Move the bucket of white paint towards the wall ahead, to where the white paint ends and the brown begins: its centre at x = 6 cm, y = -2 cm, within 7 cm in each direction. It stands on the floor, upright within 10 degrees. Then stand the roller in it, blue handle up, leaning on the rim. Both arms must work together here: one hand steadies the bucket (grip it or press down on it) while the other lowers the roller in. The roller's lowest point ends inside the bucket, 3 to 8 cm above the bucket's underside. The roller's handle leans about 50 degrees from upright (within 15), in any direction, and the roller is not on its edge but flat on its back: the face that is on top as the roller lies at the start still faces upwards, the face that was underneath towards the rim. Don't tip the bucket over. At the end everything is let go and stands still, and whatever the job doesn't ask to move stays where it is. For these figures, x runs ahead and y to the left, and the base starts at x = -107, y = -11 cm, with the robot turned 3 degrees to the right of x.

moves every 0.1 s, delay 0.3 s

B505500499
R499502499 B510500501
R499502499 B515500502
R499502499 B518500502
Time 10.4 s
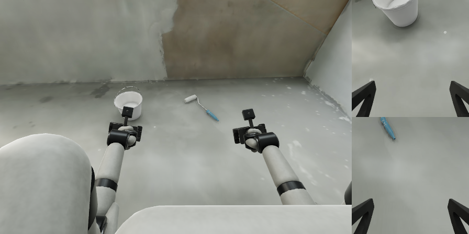C545 R580658382509566574598480506089e573603265 L441655382485566574598522500089e454602265

R499502499 B519500502
R499502499 B519500502
R499502499 B519500503
B519500503
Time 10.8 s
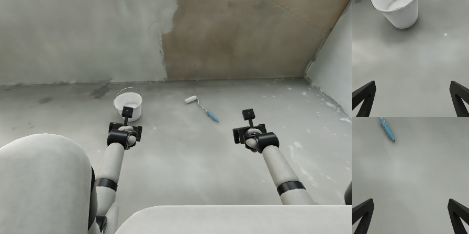C545 R580658382509566574598480506089e573603265 L441655382485566574598522500089e454602265

B519500503
B520500503
B520500503
B520501503
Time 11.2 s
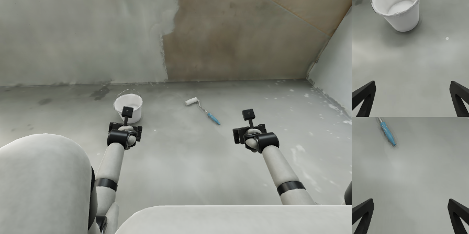C545 R580658382509566574598480506089e573603265 L441655382485566574598522500089e454602265

B519501502
B519501502
B519501503
B519501503
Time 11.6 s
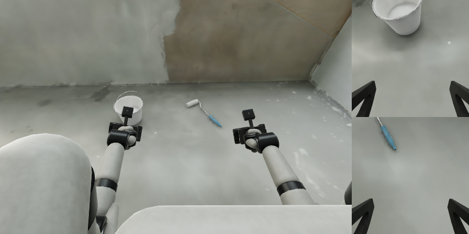C545 R580658382509567574598480506089e573603265 L441655382485566574598522500089e454602265

B519501503
B519501503
B519501503
B519501502
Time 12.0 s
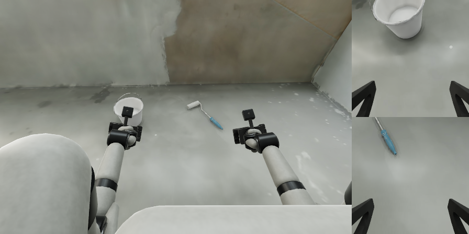C545 R580658382509567574598480506089e573603265 L441655382485566574598522500089e454602265

B520501503
B520502503
B520502503
B519502503
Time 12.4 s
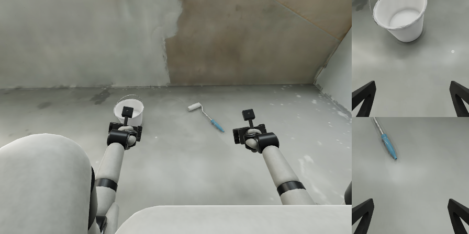C545 R580658382509567574598480506089e573603265 L441655382485566574598522500089e454602265

B519501502
B519501502
B519501503
B519501503
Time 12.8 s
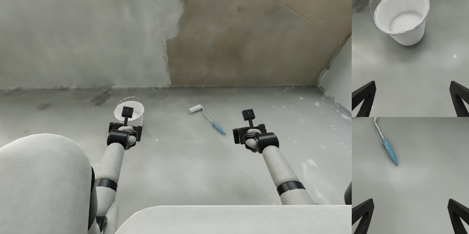C545 R580658382509567574598480506089e573603265 L441655382485566574598522500089e454602265

B519501503
B519501503
B519502503
B520502502
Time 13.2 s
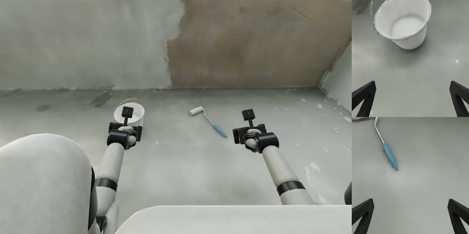C545 R580658382509567574598480506089e573603265 L441655382485566574598522500089e454602265

B520502502
B520501503
B519501503
B519501503
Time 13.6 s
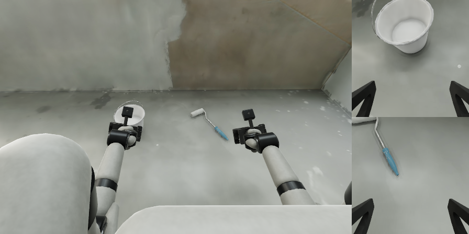C545 R580658382509567574598480506089e573603265 L441655382485566574598522500089e454602265

B519501503
B519502503
B519502503
B519502502
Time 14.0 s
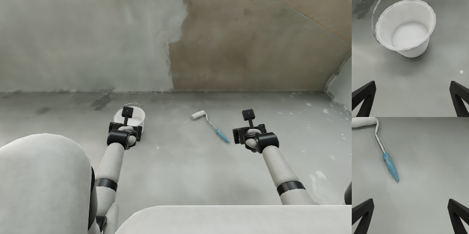C545 R580658382509567574598480506089e573603265 L441655382485566574598522500089e454602265

B519501503
B519501503
B520501503
B520501503
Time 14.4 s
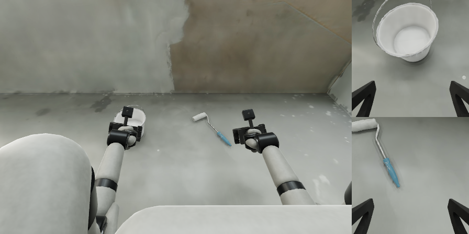C545 R580658382509567574598480506089e573603265 L441655382485566574598522500089e454602265

B520501503
B519501502
B519502502
B519502503
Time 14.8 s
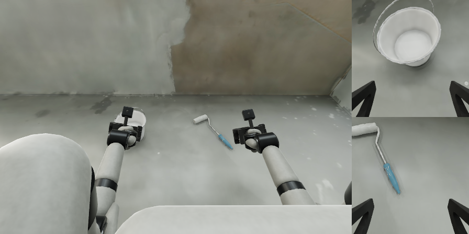C545 R580658382509567574598480506089e573603265 L441655382485566574598522500089e454602265

B519502503
B519501503
B519501503
B519501503
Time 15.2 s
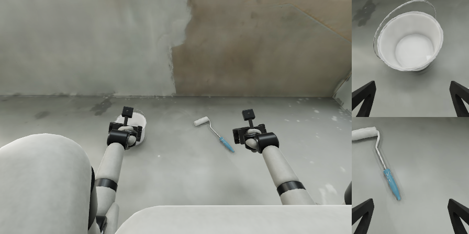C545 R580658382509567574598480506089e573603265 L441655382485566574598522500089e454602265

B520501503
B520501503
B520501502
B520502502
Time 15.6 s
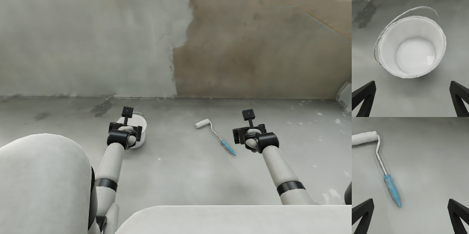C545 R580658382509567574598480506089e573603265 L441655382485566574598522500089e454602265

B519502503
B519502503
B519501503
B519501503
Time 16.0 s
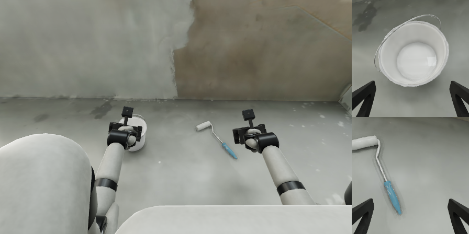C545 R580658382509567574598480506089e573603265 L441655382485566574598522500089e454602265

B519501503
B519501503
B519502502
B519501502
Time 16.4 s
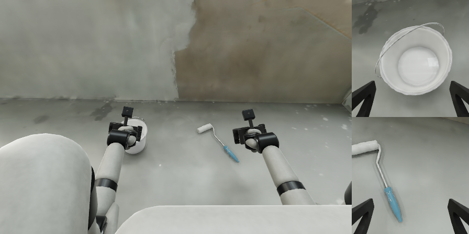C545 R580658382509567574598480506089e573603265 L441655382485566574598522500089e454602265

B519502503
B515501502
B510501501
B505501501
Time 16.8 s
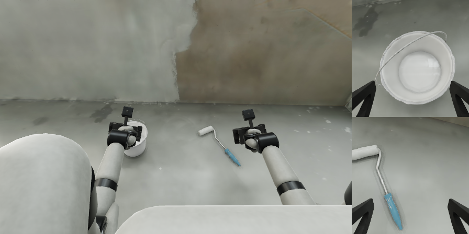C545 R580658382509567574598480506089e573603265 L441655382485566574598522500089e454602265

hold
hold
hold
R500499495 L500500495 B506502500
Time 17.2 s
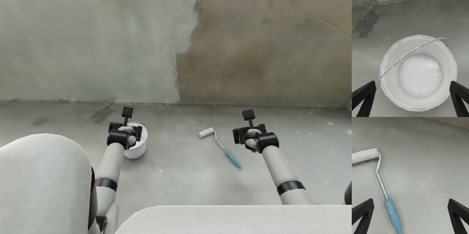C545 R580658382509567574598480506089e573603265 L441655382485566574598522500089e454602265

R500499490 L500499490 B511502500
R500500486 L500502486 B516502500
R501504484 L499504484 B519501500
R502504484 L499504484 B520501500
R502502485 L498503485 B520501500
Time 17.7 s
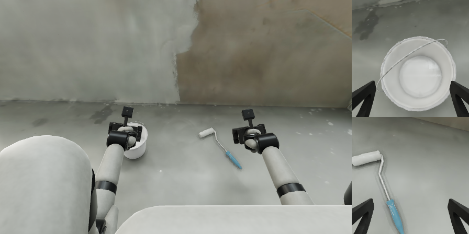C545 R578657381508566575598481506089e573604263 L441654380486565574598522500089e454603263

R502502485 L497503485 B519501500
R503502484 L497503484 B519501500
R504503484 L498502484 B519501500
R504502484 L498503484 B519501500
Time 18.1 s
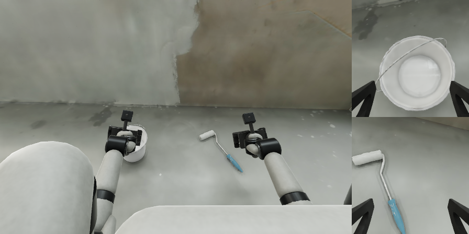C545 R578657376508566575598481507089e574605258 L442655375486565574598522500089e453605257

R503502485 L498503485 B520501500
R503502485 L498503485 B520502500
R503502485 L498503485 B520502500
R503502484 L498503484 B519502500
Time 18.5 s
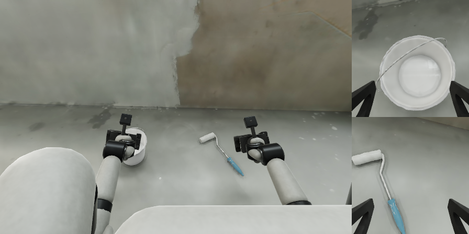C545 R578657371508566575598481507089e575606253 L442654370486565574598522500089e453606252

R502502484 L498502484 B519501500
R503502484 L499503484 B519501500
R503502485 L498503485 B519501500
R503501485 L498503485 B520501500
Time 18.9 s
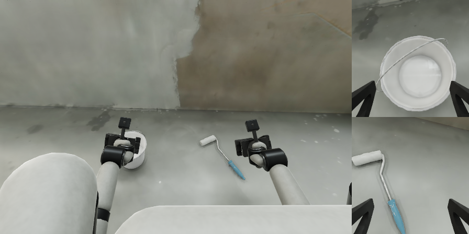C545 R578657366508566575598481507089e575607248 L442654365486565574598522500089e452607247

R502501485 L498502485 B520501500
R502502485 L498502485 B520501500
R502502484 L498503484 B519501500
R502502484 L498503484 B519502500
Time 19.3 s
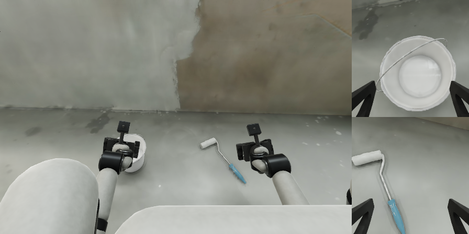C545 R578657361508566575598481506089e576607243 L442655360486565574598522500089e452607242

R503502485 L499503484 B519502500
R502502485 L499502485 B519502500
R502500485 L499502485 B520501500
R501500485 L499502485 B520501500
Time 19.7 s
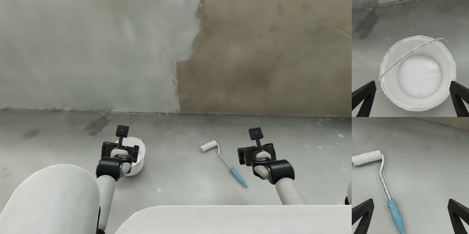C545 R579658356508566575598481506089e576607238 L442655355486565574598521500089e452607237

R502502485 L499502484 B520501500
R502501485 L498502485 B520501500
R502501486 L498503485 B519501500
R501500486 L499502485 B519501500
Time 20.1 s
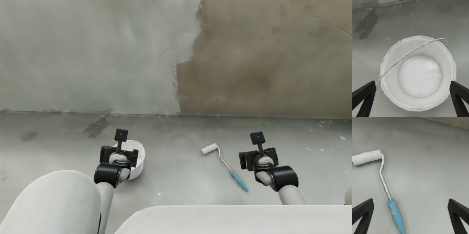C545 R579658351508566575598481506089e576607233 L442655350486565574598521500089e452607233

R501501485 L500501485 B519501500
R501500486 L499501485 B519501500
R501500486 L499502486 B520502500
R501499492 L500501491 B515502500
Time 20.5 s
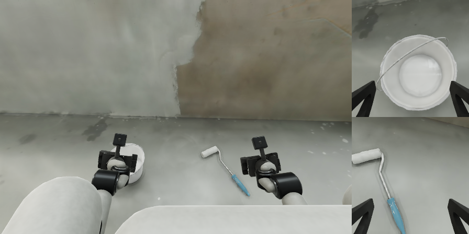C545 R579658345508567574598481506089e576607228 L441655345485566574598522500089e452607228

R501500496 L500500497 B510502500
B505501500
hold
hold
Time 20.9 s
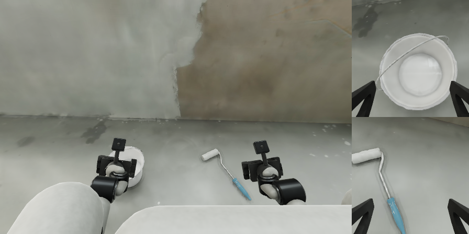C545 R579659341508567574598481506089e576606224 L442656341485567573598521500089e452606224

hold
hold
hold
hold
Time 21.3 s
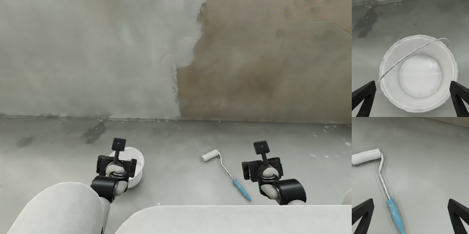C545 R579659341508567574598481506089e576606224 L441656341485567573598521500089e452606224

R500510495498496502495 L491504499500498495495
R500521491496491503495 L483508499499496490495
R501532485493488504491 L477512499498495487492
R500536483492487504494 L479513500498495485494
R501536483492486504490 L474512501498494484490
R501537483492485505493 L474511503498494483494
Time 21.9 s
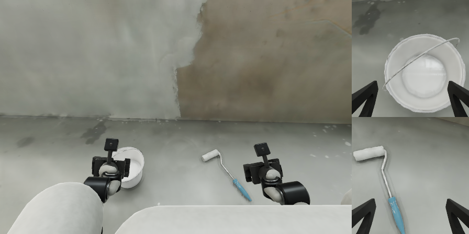C545 R579663340501569573598484514083e579604224 L436657340488568573599514504083e452606224

R501534485493486505491 L475512501498495484491
R501529489494487504494 L478511502498495485495
R500523492496489504493 L483510502498496487494
R499521493496490503500 L486507503499497489500
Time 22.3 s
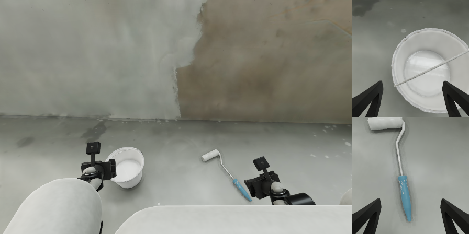C545 R580678331484576563594493534071e586601224 L425662340497571570599492512070e453607228

R500511497497494501500 L494503502500498494500
R500502501
R499498503 L503501501
R498499502 L503501501
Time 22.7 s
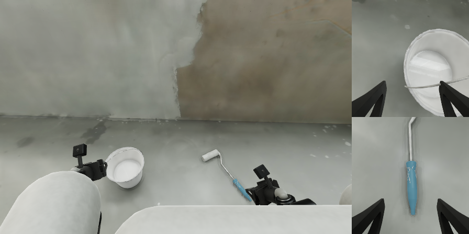C545 R581688327472579555589500546063e590600227 L417666340504572569596478518063e451607232

R499499502 L503501501
R498499502 L503500501
L502500501
hold
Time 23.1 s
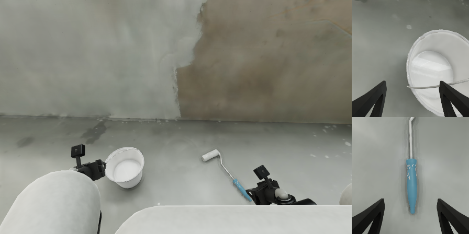C545 R581688327472579555589500546063e590599228 L416666340504572570595477519063e451607233

hold
hold
hold
hold
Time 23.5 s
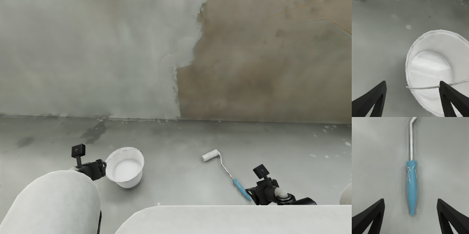C545 R581688328471579555588500547063e590600229 L417666340504572569595476519063e451607234

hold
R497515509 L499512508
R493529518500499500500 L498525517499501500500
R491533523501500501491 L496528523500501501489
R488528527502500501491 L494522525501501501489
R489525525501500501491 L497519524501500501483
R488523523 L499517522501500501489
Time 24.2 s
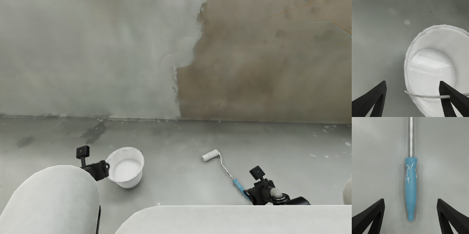C545 R580696330471580553587499549061e588601236 L417674343506573568595475518061e450607239

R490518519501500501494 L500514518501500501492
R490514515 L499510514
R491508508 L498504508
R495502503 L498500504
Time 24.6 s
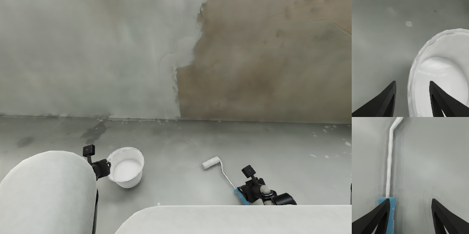C545 R578707338471580553587498550049e580604251 L417683351506573568595475518040e449605250

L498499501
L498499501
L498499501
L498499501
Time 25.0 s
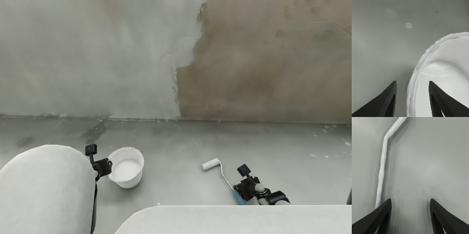C545 R575710340470580552586500550046e577604259 L417685353506573568595475518038e449604254

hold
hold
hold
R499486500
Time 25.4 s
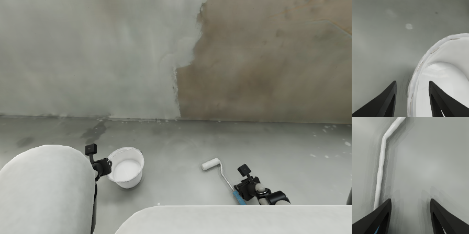C545 R575710341470580553587499550046e577604258 L417685353506573568595476518038e449604254

R499473499
R502473488500501499505
R506484473498502498505
R501494460497503499507
R499496457497504500505
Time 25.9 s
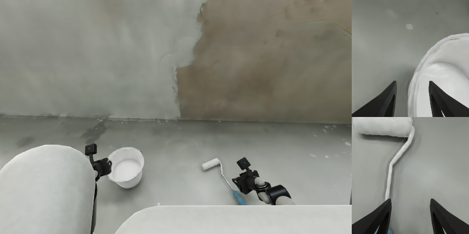C545 R573700345468576556587499550047e580604251 L417685353506573568595476518038e449604254

R496496456498503500507
R500495457498503499505
R501500470498502499500
R501504485
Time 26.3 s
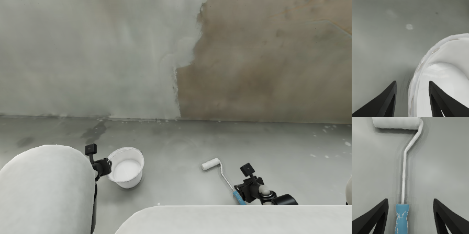C545 R571695333470577557588500547055e585603236 L417685354506573568595476518038e449604255

R502502496
R503500499
R503501498
R503502498
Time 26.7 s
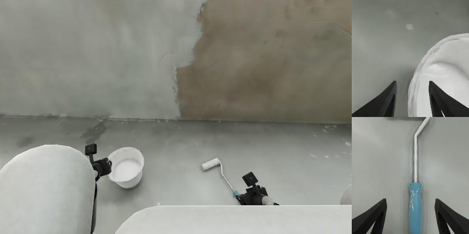C545 R570694324471577556589501545058e586602227 L417685354506573568595476518038e449604255

R501501499
hold
R504500502 L503500503 B498505500
R508500506 L507500506 B495508500
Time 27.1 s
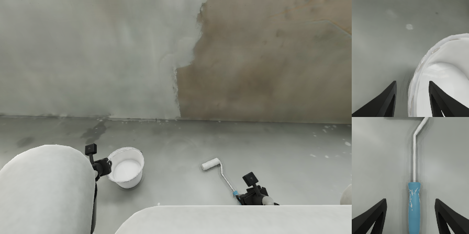C545 R571694323472578556589500545058e586602227 L417685354506573568595476518038e449604255

R510500509 L510499509 B492512500
R510499510 L510499509 B489514500
R508499509 L509500507 B488515500
R508499509 L509501507 B488515500
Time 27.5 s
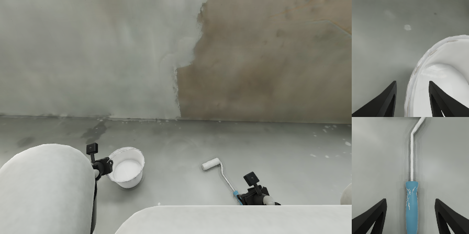C545 R573695324472578556590500544058e587602228 L418685355506573568595475517038e450604255

R508498511 L510501507 B488515500
R508497512 L510500508 B488515500
R504497509 L506500505 B491511500
R500498505 L502500502 B494507500
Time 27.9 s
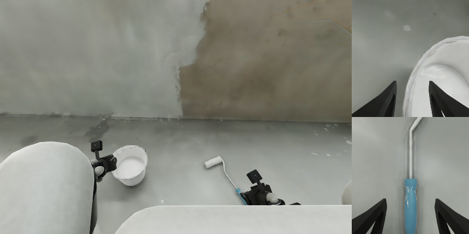C545 R577695327473579555590500544058e588602231 L422685358506573568595475517038e451604258

R498499502 B496504500
R498499502
R497498502
R498498502
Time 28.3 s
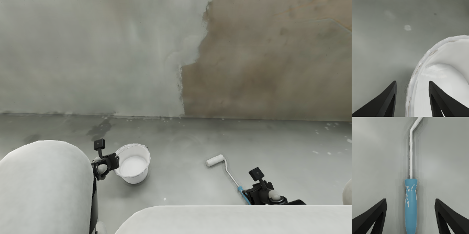C545 R579695329473579555590499544058e588601233 L424685360507573569595475517038e452604259

R498499502
hold
R499509503
R499520505
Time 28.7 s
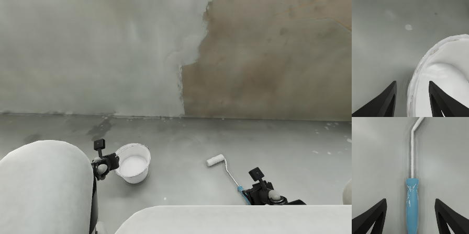C545 R579695329473579555589500545058e588602233 L424685360506573568595475518038e452604259

R498524507499500500496
R492521509
R493517510500500501492
R495516508501500500495
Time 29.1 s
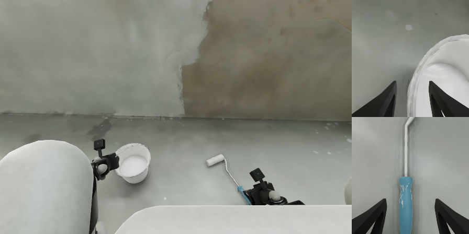C545 R581700330474579555590499544057e586603237 L424685360506573568595475518038e452604259

R494514506501500500495
R493513504
R495506504
R496501503
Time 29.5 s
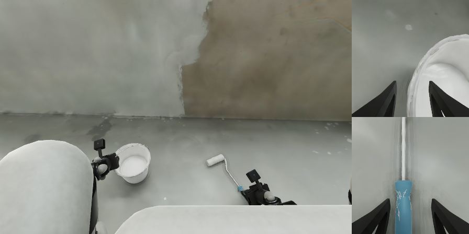C545 R581707332474579556590500543049e582604245 L424685360506573568595475518038e452604259

R498499501
R498499501
R498500501
hold
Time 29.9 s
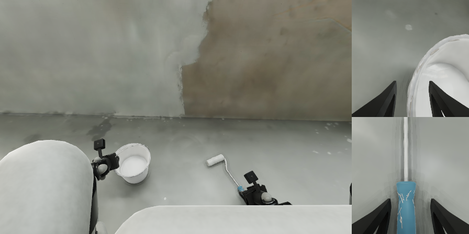C545 R579710333473579555590500543047e580605249 L424685360506573568595475518038e452604259

hold
hold
hold
R497501499500499500485 L501500500500500500481
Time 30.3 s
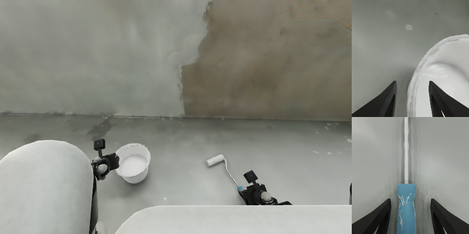C545 R579710333473579556590500543047e580605249 L424685360506573568595475518038e452604259

R495501498500500500485 L501500500500500500481
R497501498500500500460 L500500500500500500472
R498502497499500500468 L500500500500500500482
R499502498499500500480 L500500500500500500494
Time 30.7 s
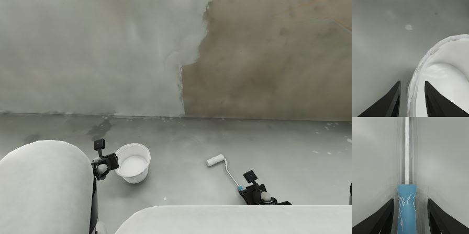C545 R579710333473579556590500544036e579605249 L424685360506573568595476518023e452604259

R499502497499500500480 L501500500501500500495
R499502497499500500480 L501500500501500500495
R498487498 L501491500
R497472499 L501482502
R495459503501499500490 L508480504
R498459500499499498490 L515479511
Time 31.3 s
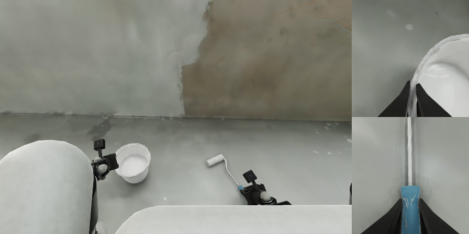C545 R578709334473579555590500544020e580605248 L424685360505573568596476518006e452604259

R493455504498498498490 L527482518
R489451508499497499490 L540489520502500498495
R489450510500497499490 L549493521502501497495
R490449512500497499490 L546491522
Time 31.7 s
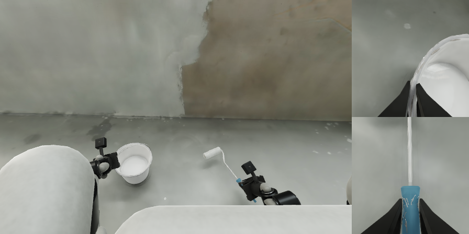C545 R572693336471579555589501546020e586603239 L427681359503574567596479519006e454606256

R487457512498496499490 L541488525
R483462516499496499490 L542487527503500500495
R479469523500495498490 L544487528504500499495
R471473527500493499490 L544487527504500499495
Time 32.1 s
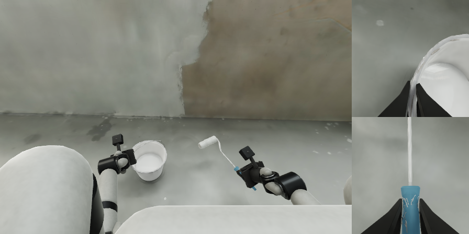C545 R566673340469579552586501550020e592599237 L445682364505575566596477518006e461607258

R474479526499494499490 L540487526504499499495
R476480528500495499490 L538487525504499499495
R480488523500496499490 L532486523504500499495
R483492519500496500490 L526486521504500499495
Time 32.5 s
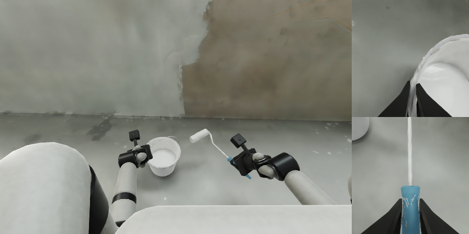C545 R557663347467582548582500557020e594597245 L462682370505575565596477518006e468606263

R492496511 L512487517504500500495
R498496506 L504487513503500500495
R502499502 L499488511503500500495e505499503
R501499502 L499489510503499500495e505499503
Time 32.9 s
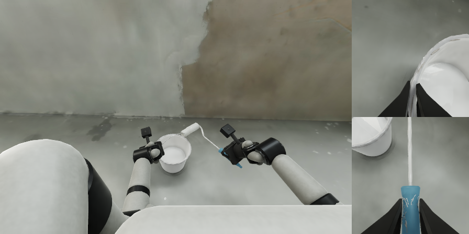C545 R549659354465582545579500562020e592597254 L473682374506575566595476518006e474605268

R501498501 L502489510503499498495
R501498502 L502491508503499498495
L501491508
L500492507
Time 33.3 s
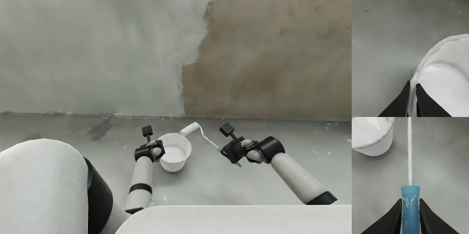C545 R549659355465582545579500562020e591597255 L473681375505575566596478518006e475605268

L501495504
L500497503
hold
hold
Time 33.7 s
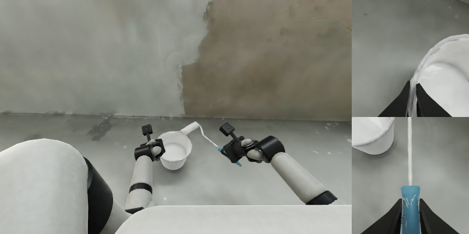C545 R549659355465582545579500562020e592597256 L473679376505573568596477518006e475605269

hold
hold
hold
B505501497
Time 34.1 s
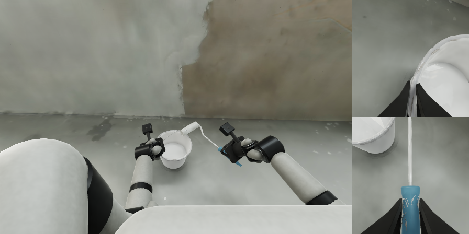C545 R549659355465582545579500562020e592597256 L474679377506573568595476518006e475604269

B509501494
B514501492
B518502491
B519502491
B519502491
B519502490
B519502490
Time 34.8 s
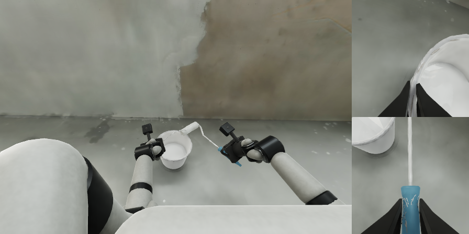C545 R549659355465582545578500562020e591597256 L474679377506573568595476518006e475604269

B519502490
B519502490
B519502490
B519502490
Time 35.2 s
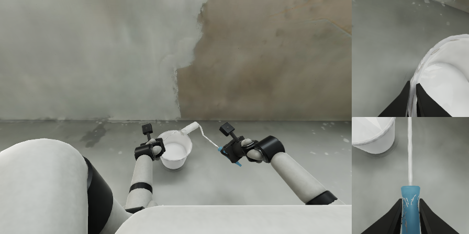C545 R549659355465582545578500562020e591597256 L474679377506573568595476518006e475604269

B519502490
B519502490
B519502490
B519501490
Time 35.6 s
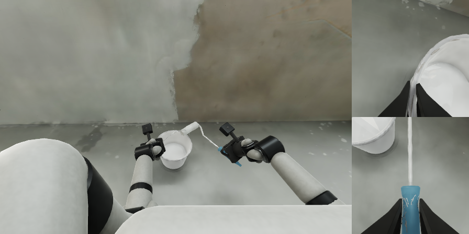C545 R549659355465582545578500562020e591597256 L474679377506573568595476518006e475604269

B519501490
B514501493
B509501496
hold
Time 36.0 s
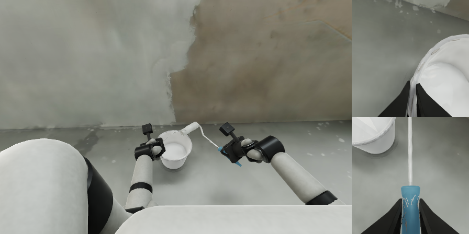C545 R549659355465582545578500562020e591597255 L474679377506573568595476518006e475604268

hold
hold
hold
R492500500498494497490 L500507499
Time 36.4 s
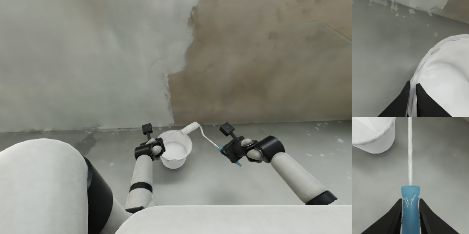C545 R549659355465582545578500562020e592596256 L474679377506573568595476518006e475604269

R484500501496487495490 L500514499
R481497503495485494490 L500515499
R485495507496487494490 L499512500
R483499503494492492490 L499506503
R480504496492496490490 L500503503
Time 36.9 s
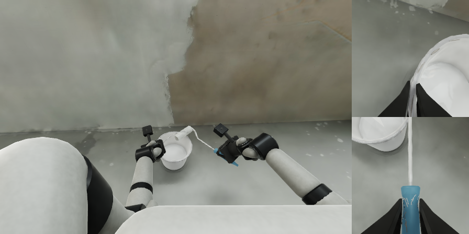C545 R544660354463585537571501570020e592594261 L474683376506573568595475518006e475604270

R474503497491498490490 L501503501
R476503501491499489490 L500503499
R480502508491500487490 L500502498
R479503509490500487490 L500503497
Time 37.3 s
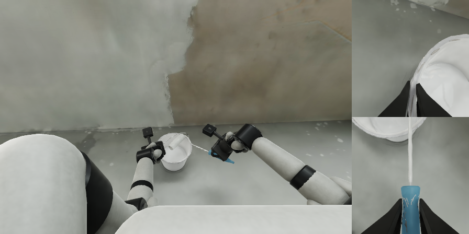C545 R538662353472593523563500577020e588590272 L474685377506573569595475518006e475603273

R480503512491500489490 L500502498
R480503514492499490490 L500503497
R485503511494499492490 L500502498
R487502508496499495490 L500502498
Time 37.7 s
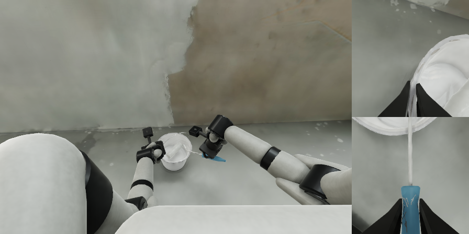C545 R531666354490599509564499577020e575586286 L474685378506572569595475518006e475602273

R492503504497500497490 L500502498e506500499
R495502502 L500502498e506500499
R497501501 L500502497
R499502500 L499502497
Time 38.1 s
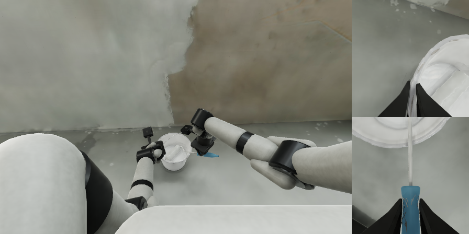C545 R527667357501600500564499577021e561580295 L474685378506572569595475518006e475602273

L498502497
L499502498
L499502498
L500502499
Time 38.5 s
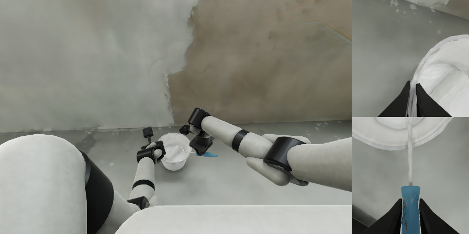C545 R526668357502600500564499577021e558579296 L474685378506572569595476518006e477602273

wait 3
R499500500500500500527
R499500500500500500527
R500500500500500500523
R501500500500500500505
hold
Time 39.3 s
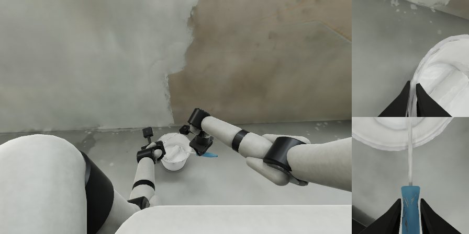C545 R526668358502600500563499577032e558579296 L474685378505572569595476518006e477602273

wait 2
R500493500501500501508 L500500499499501500522
R500486500502500502508 L500500499500501500522
R501478500505500506514 L499498498500500500528
R506478498506501508511 L497495497500500501513
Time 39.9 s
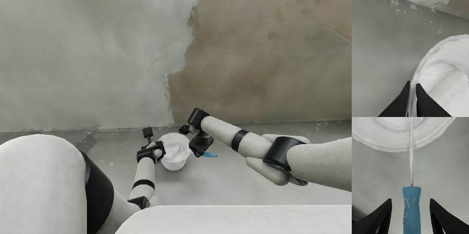C545 R525667358501600500563499578047e559579296 L474685378506572569595476518008e477602273

R511479499507502509506 L492482490499500501512
R512481499508502510500 L488475481498500500507
R512481501509501510500 L481471477498499500510
R509482501508500510500 L483472476498500501507
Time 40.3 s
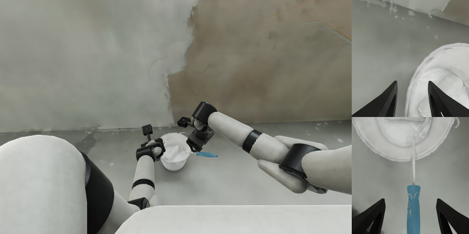C545 R522657360489599509562499579062e568582292 L473680379506571570595475517038e477603271

R508487501506501508500 L488475480499500500517
R507489502505501507500 L491480483499500500514
R504496500503500504500e511499494 L495493488498500500508e503503490
R503501498e506497499 L498502492e504501495
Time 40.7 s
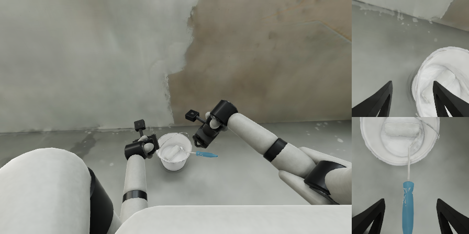C545 R525648361475595521562499578062e579585285 L467666373506571570595475517051e475608260

R503501499 L500505494
R502500501 L501504495
R502500501 L501504496
R502500500 L501502497
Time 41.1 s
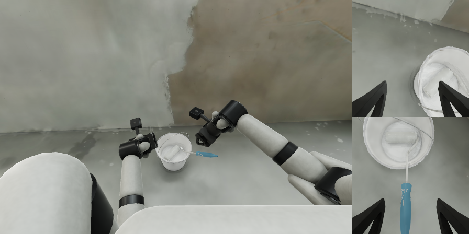C545 R526646361470592525563500578062e583586282 L465662370506572570595476517062e475609257

hold
hold
hold
hold
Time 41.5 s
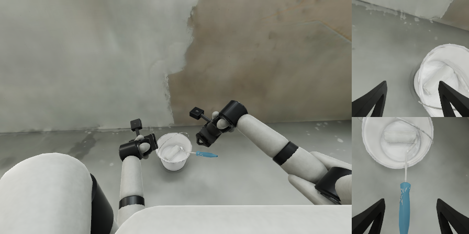C545 R526646361470592525563500578062e583586282 L465663369506572569595476518062e475609256

hold
hold
hold
hold
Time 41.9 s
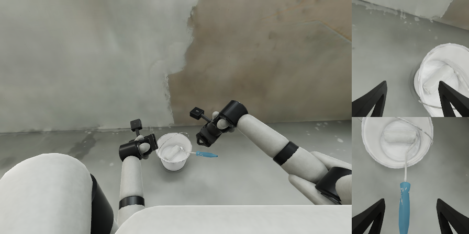C545 R526646361470592525563500577062e583586282 L465663369506572569595476518062e475609256

hold
hold
hold
hold
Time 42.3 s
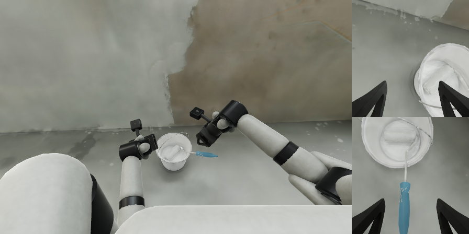C545 R526646361470592525563500577062e583586282 L465663369506572569595476518062e475609256

hold
hold
hold
hold
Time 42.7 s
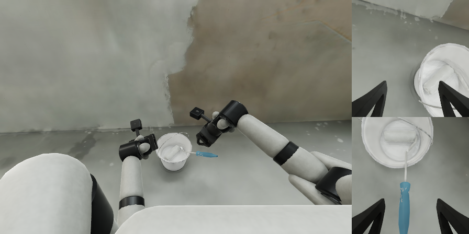C545 R526646361470592525563500577062e583586282 L465663369506572569595476518062e475609256

done
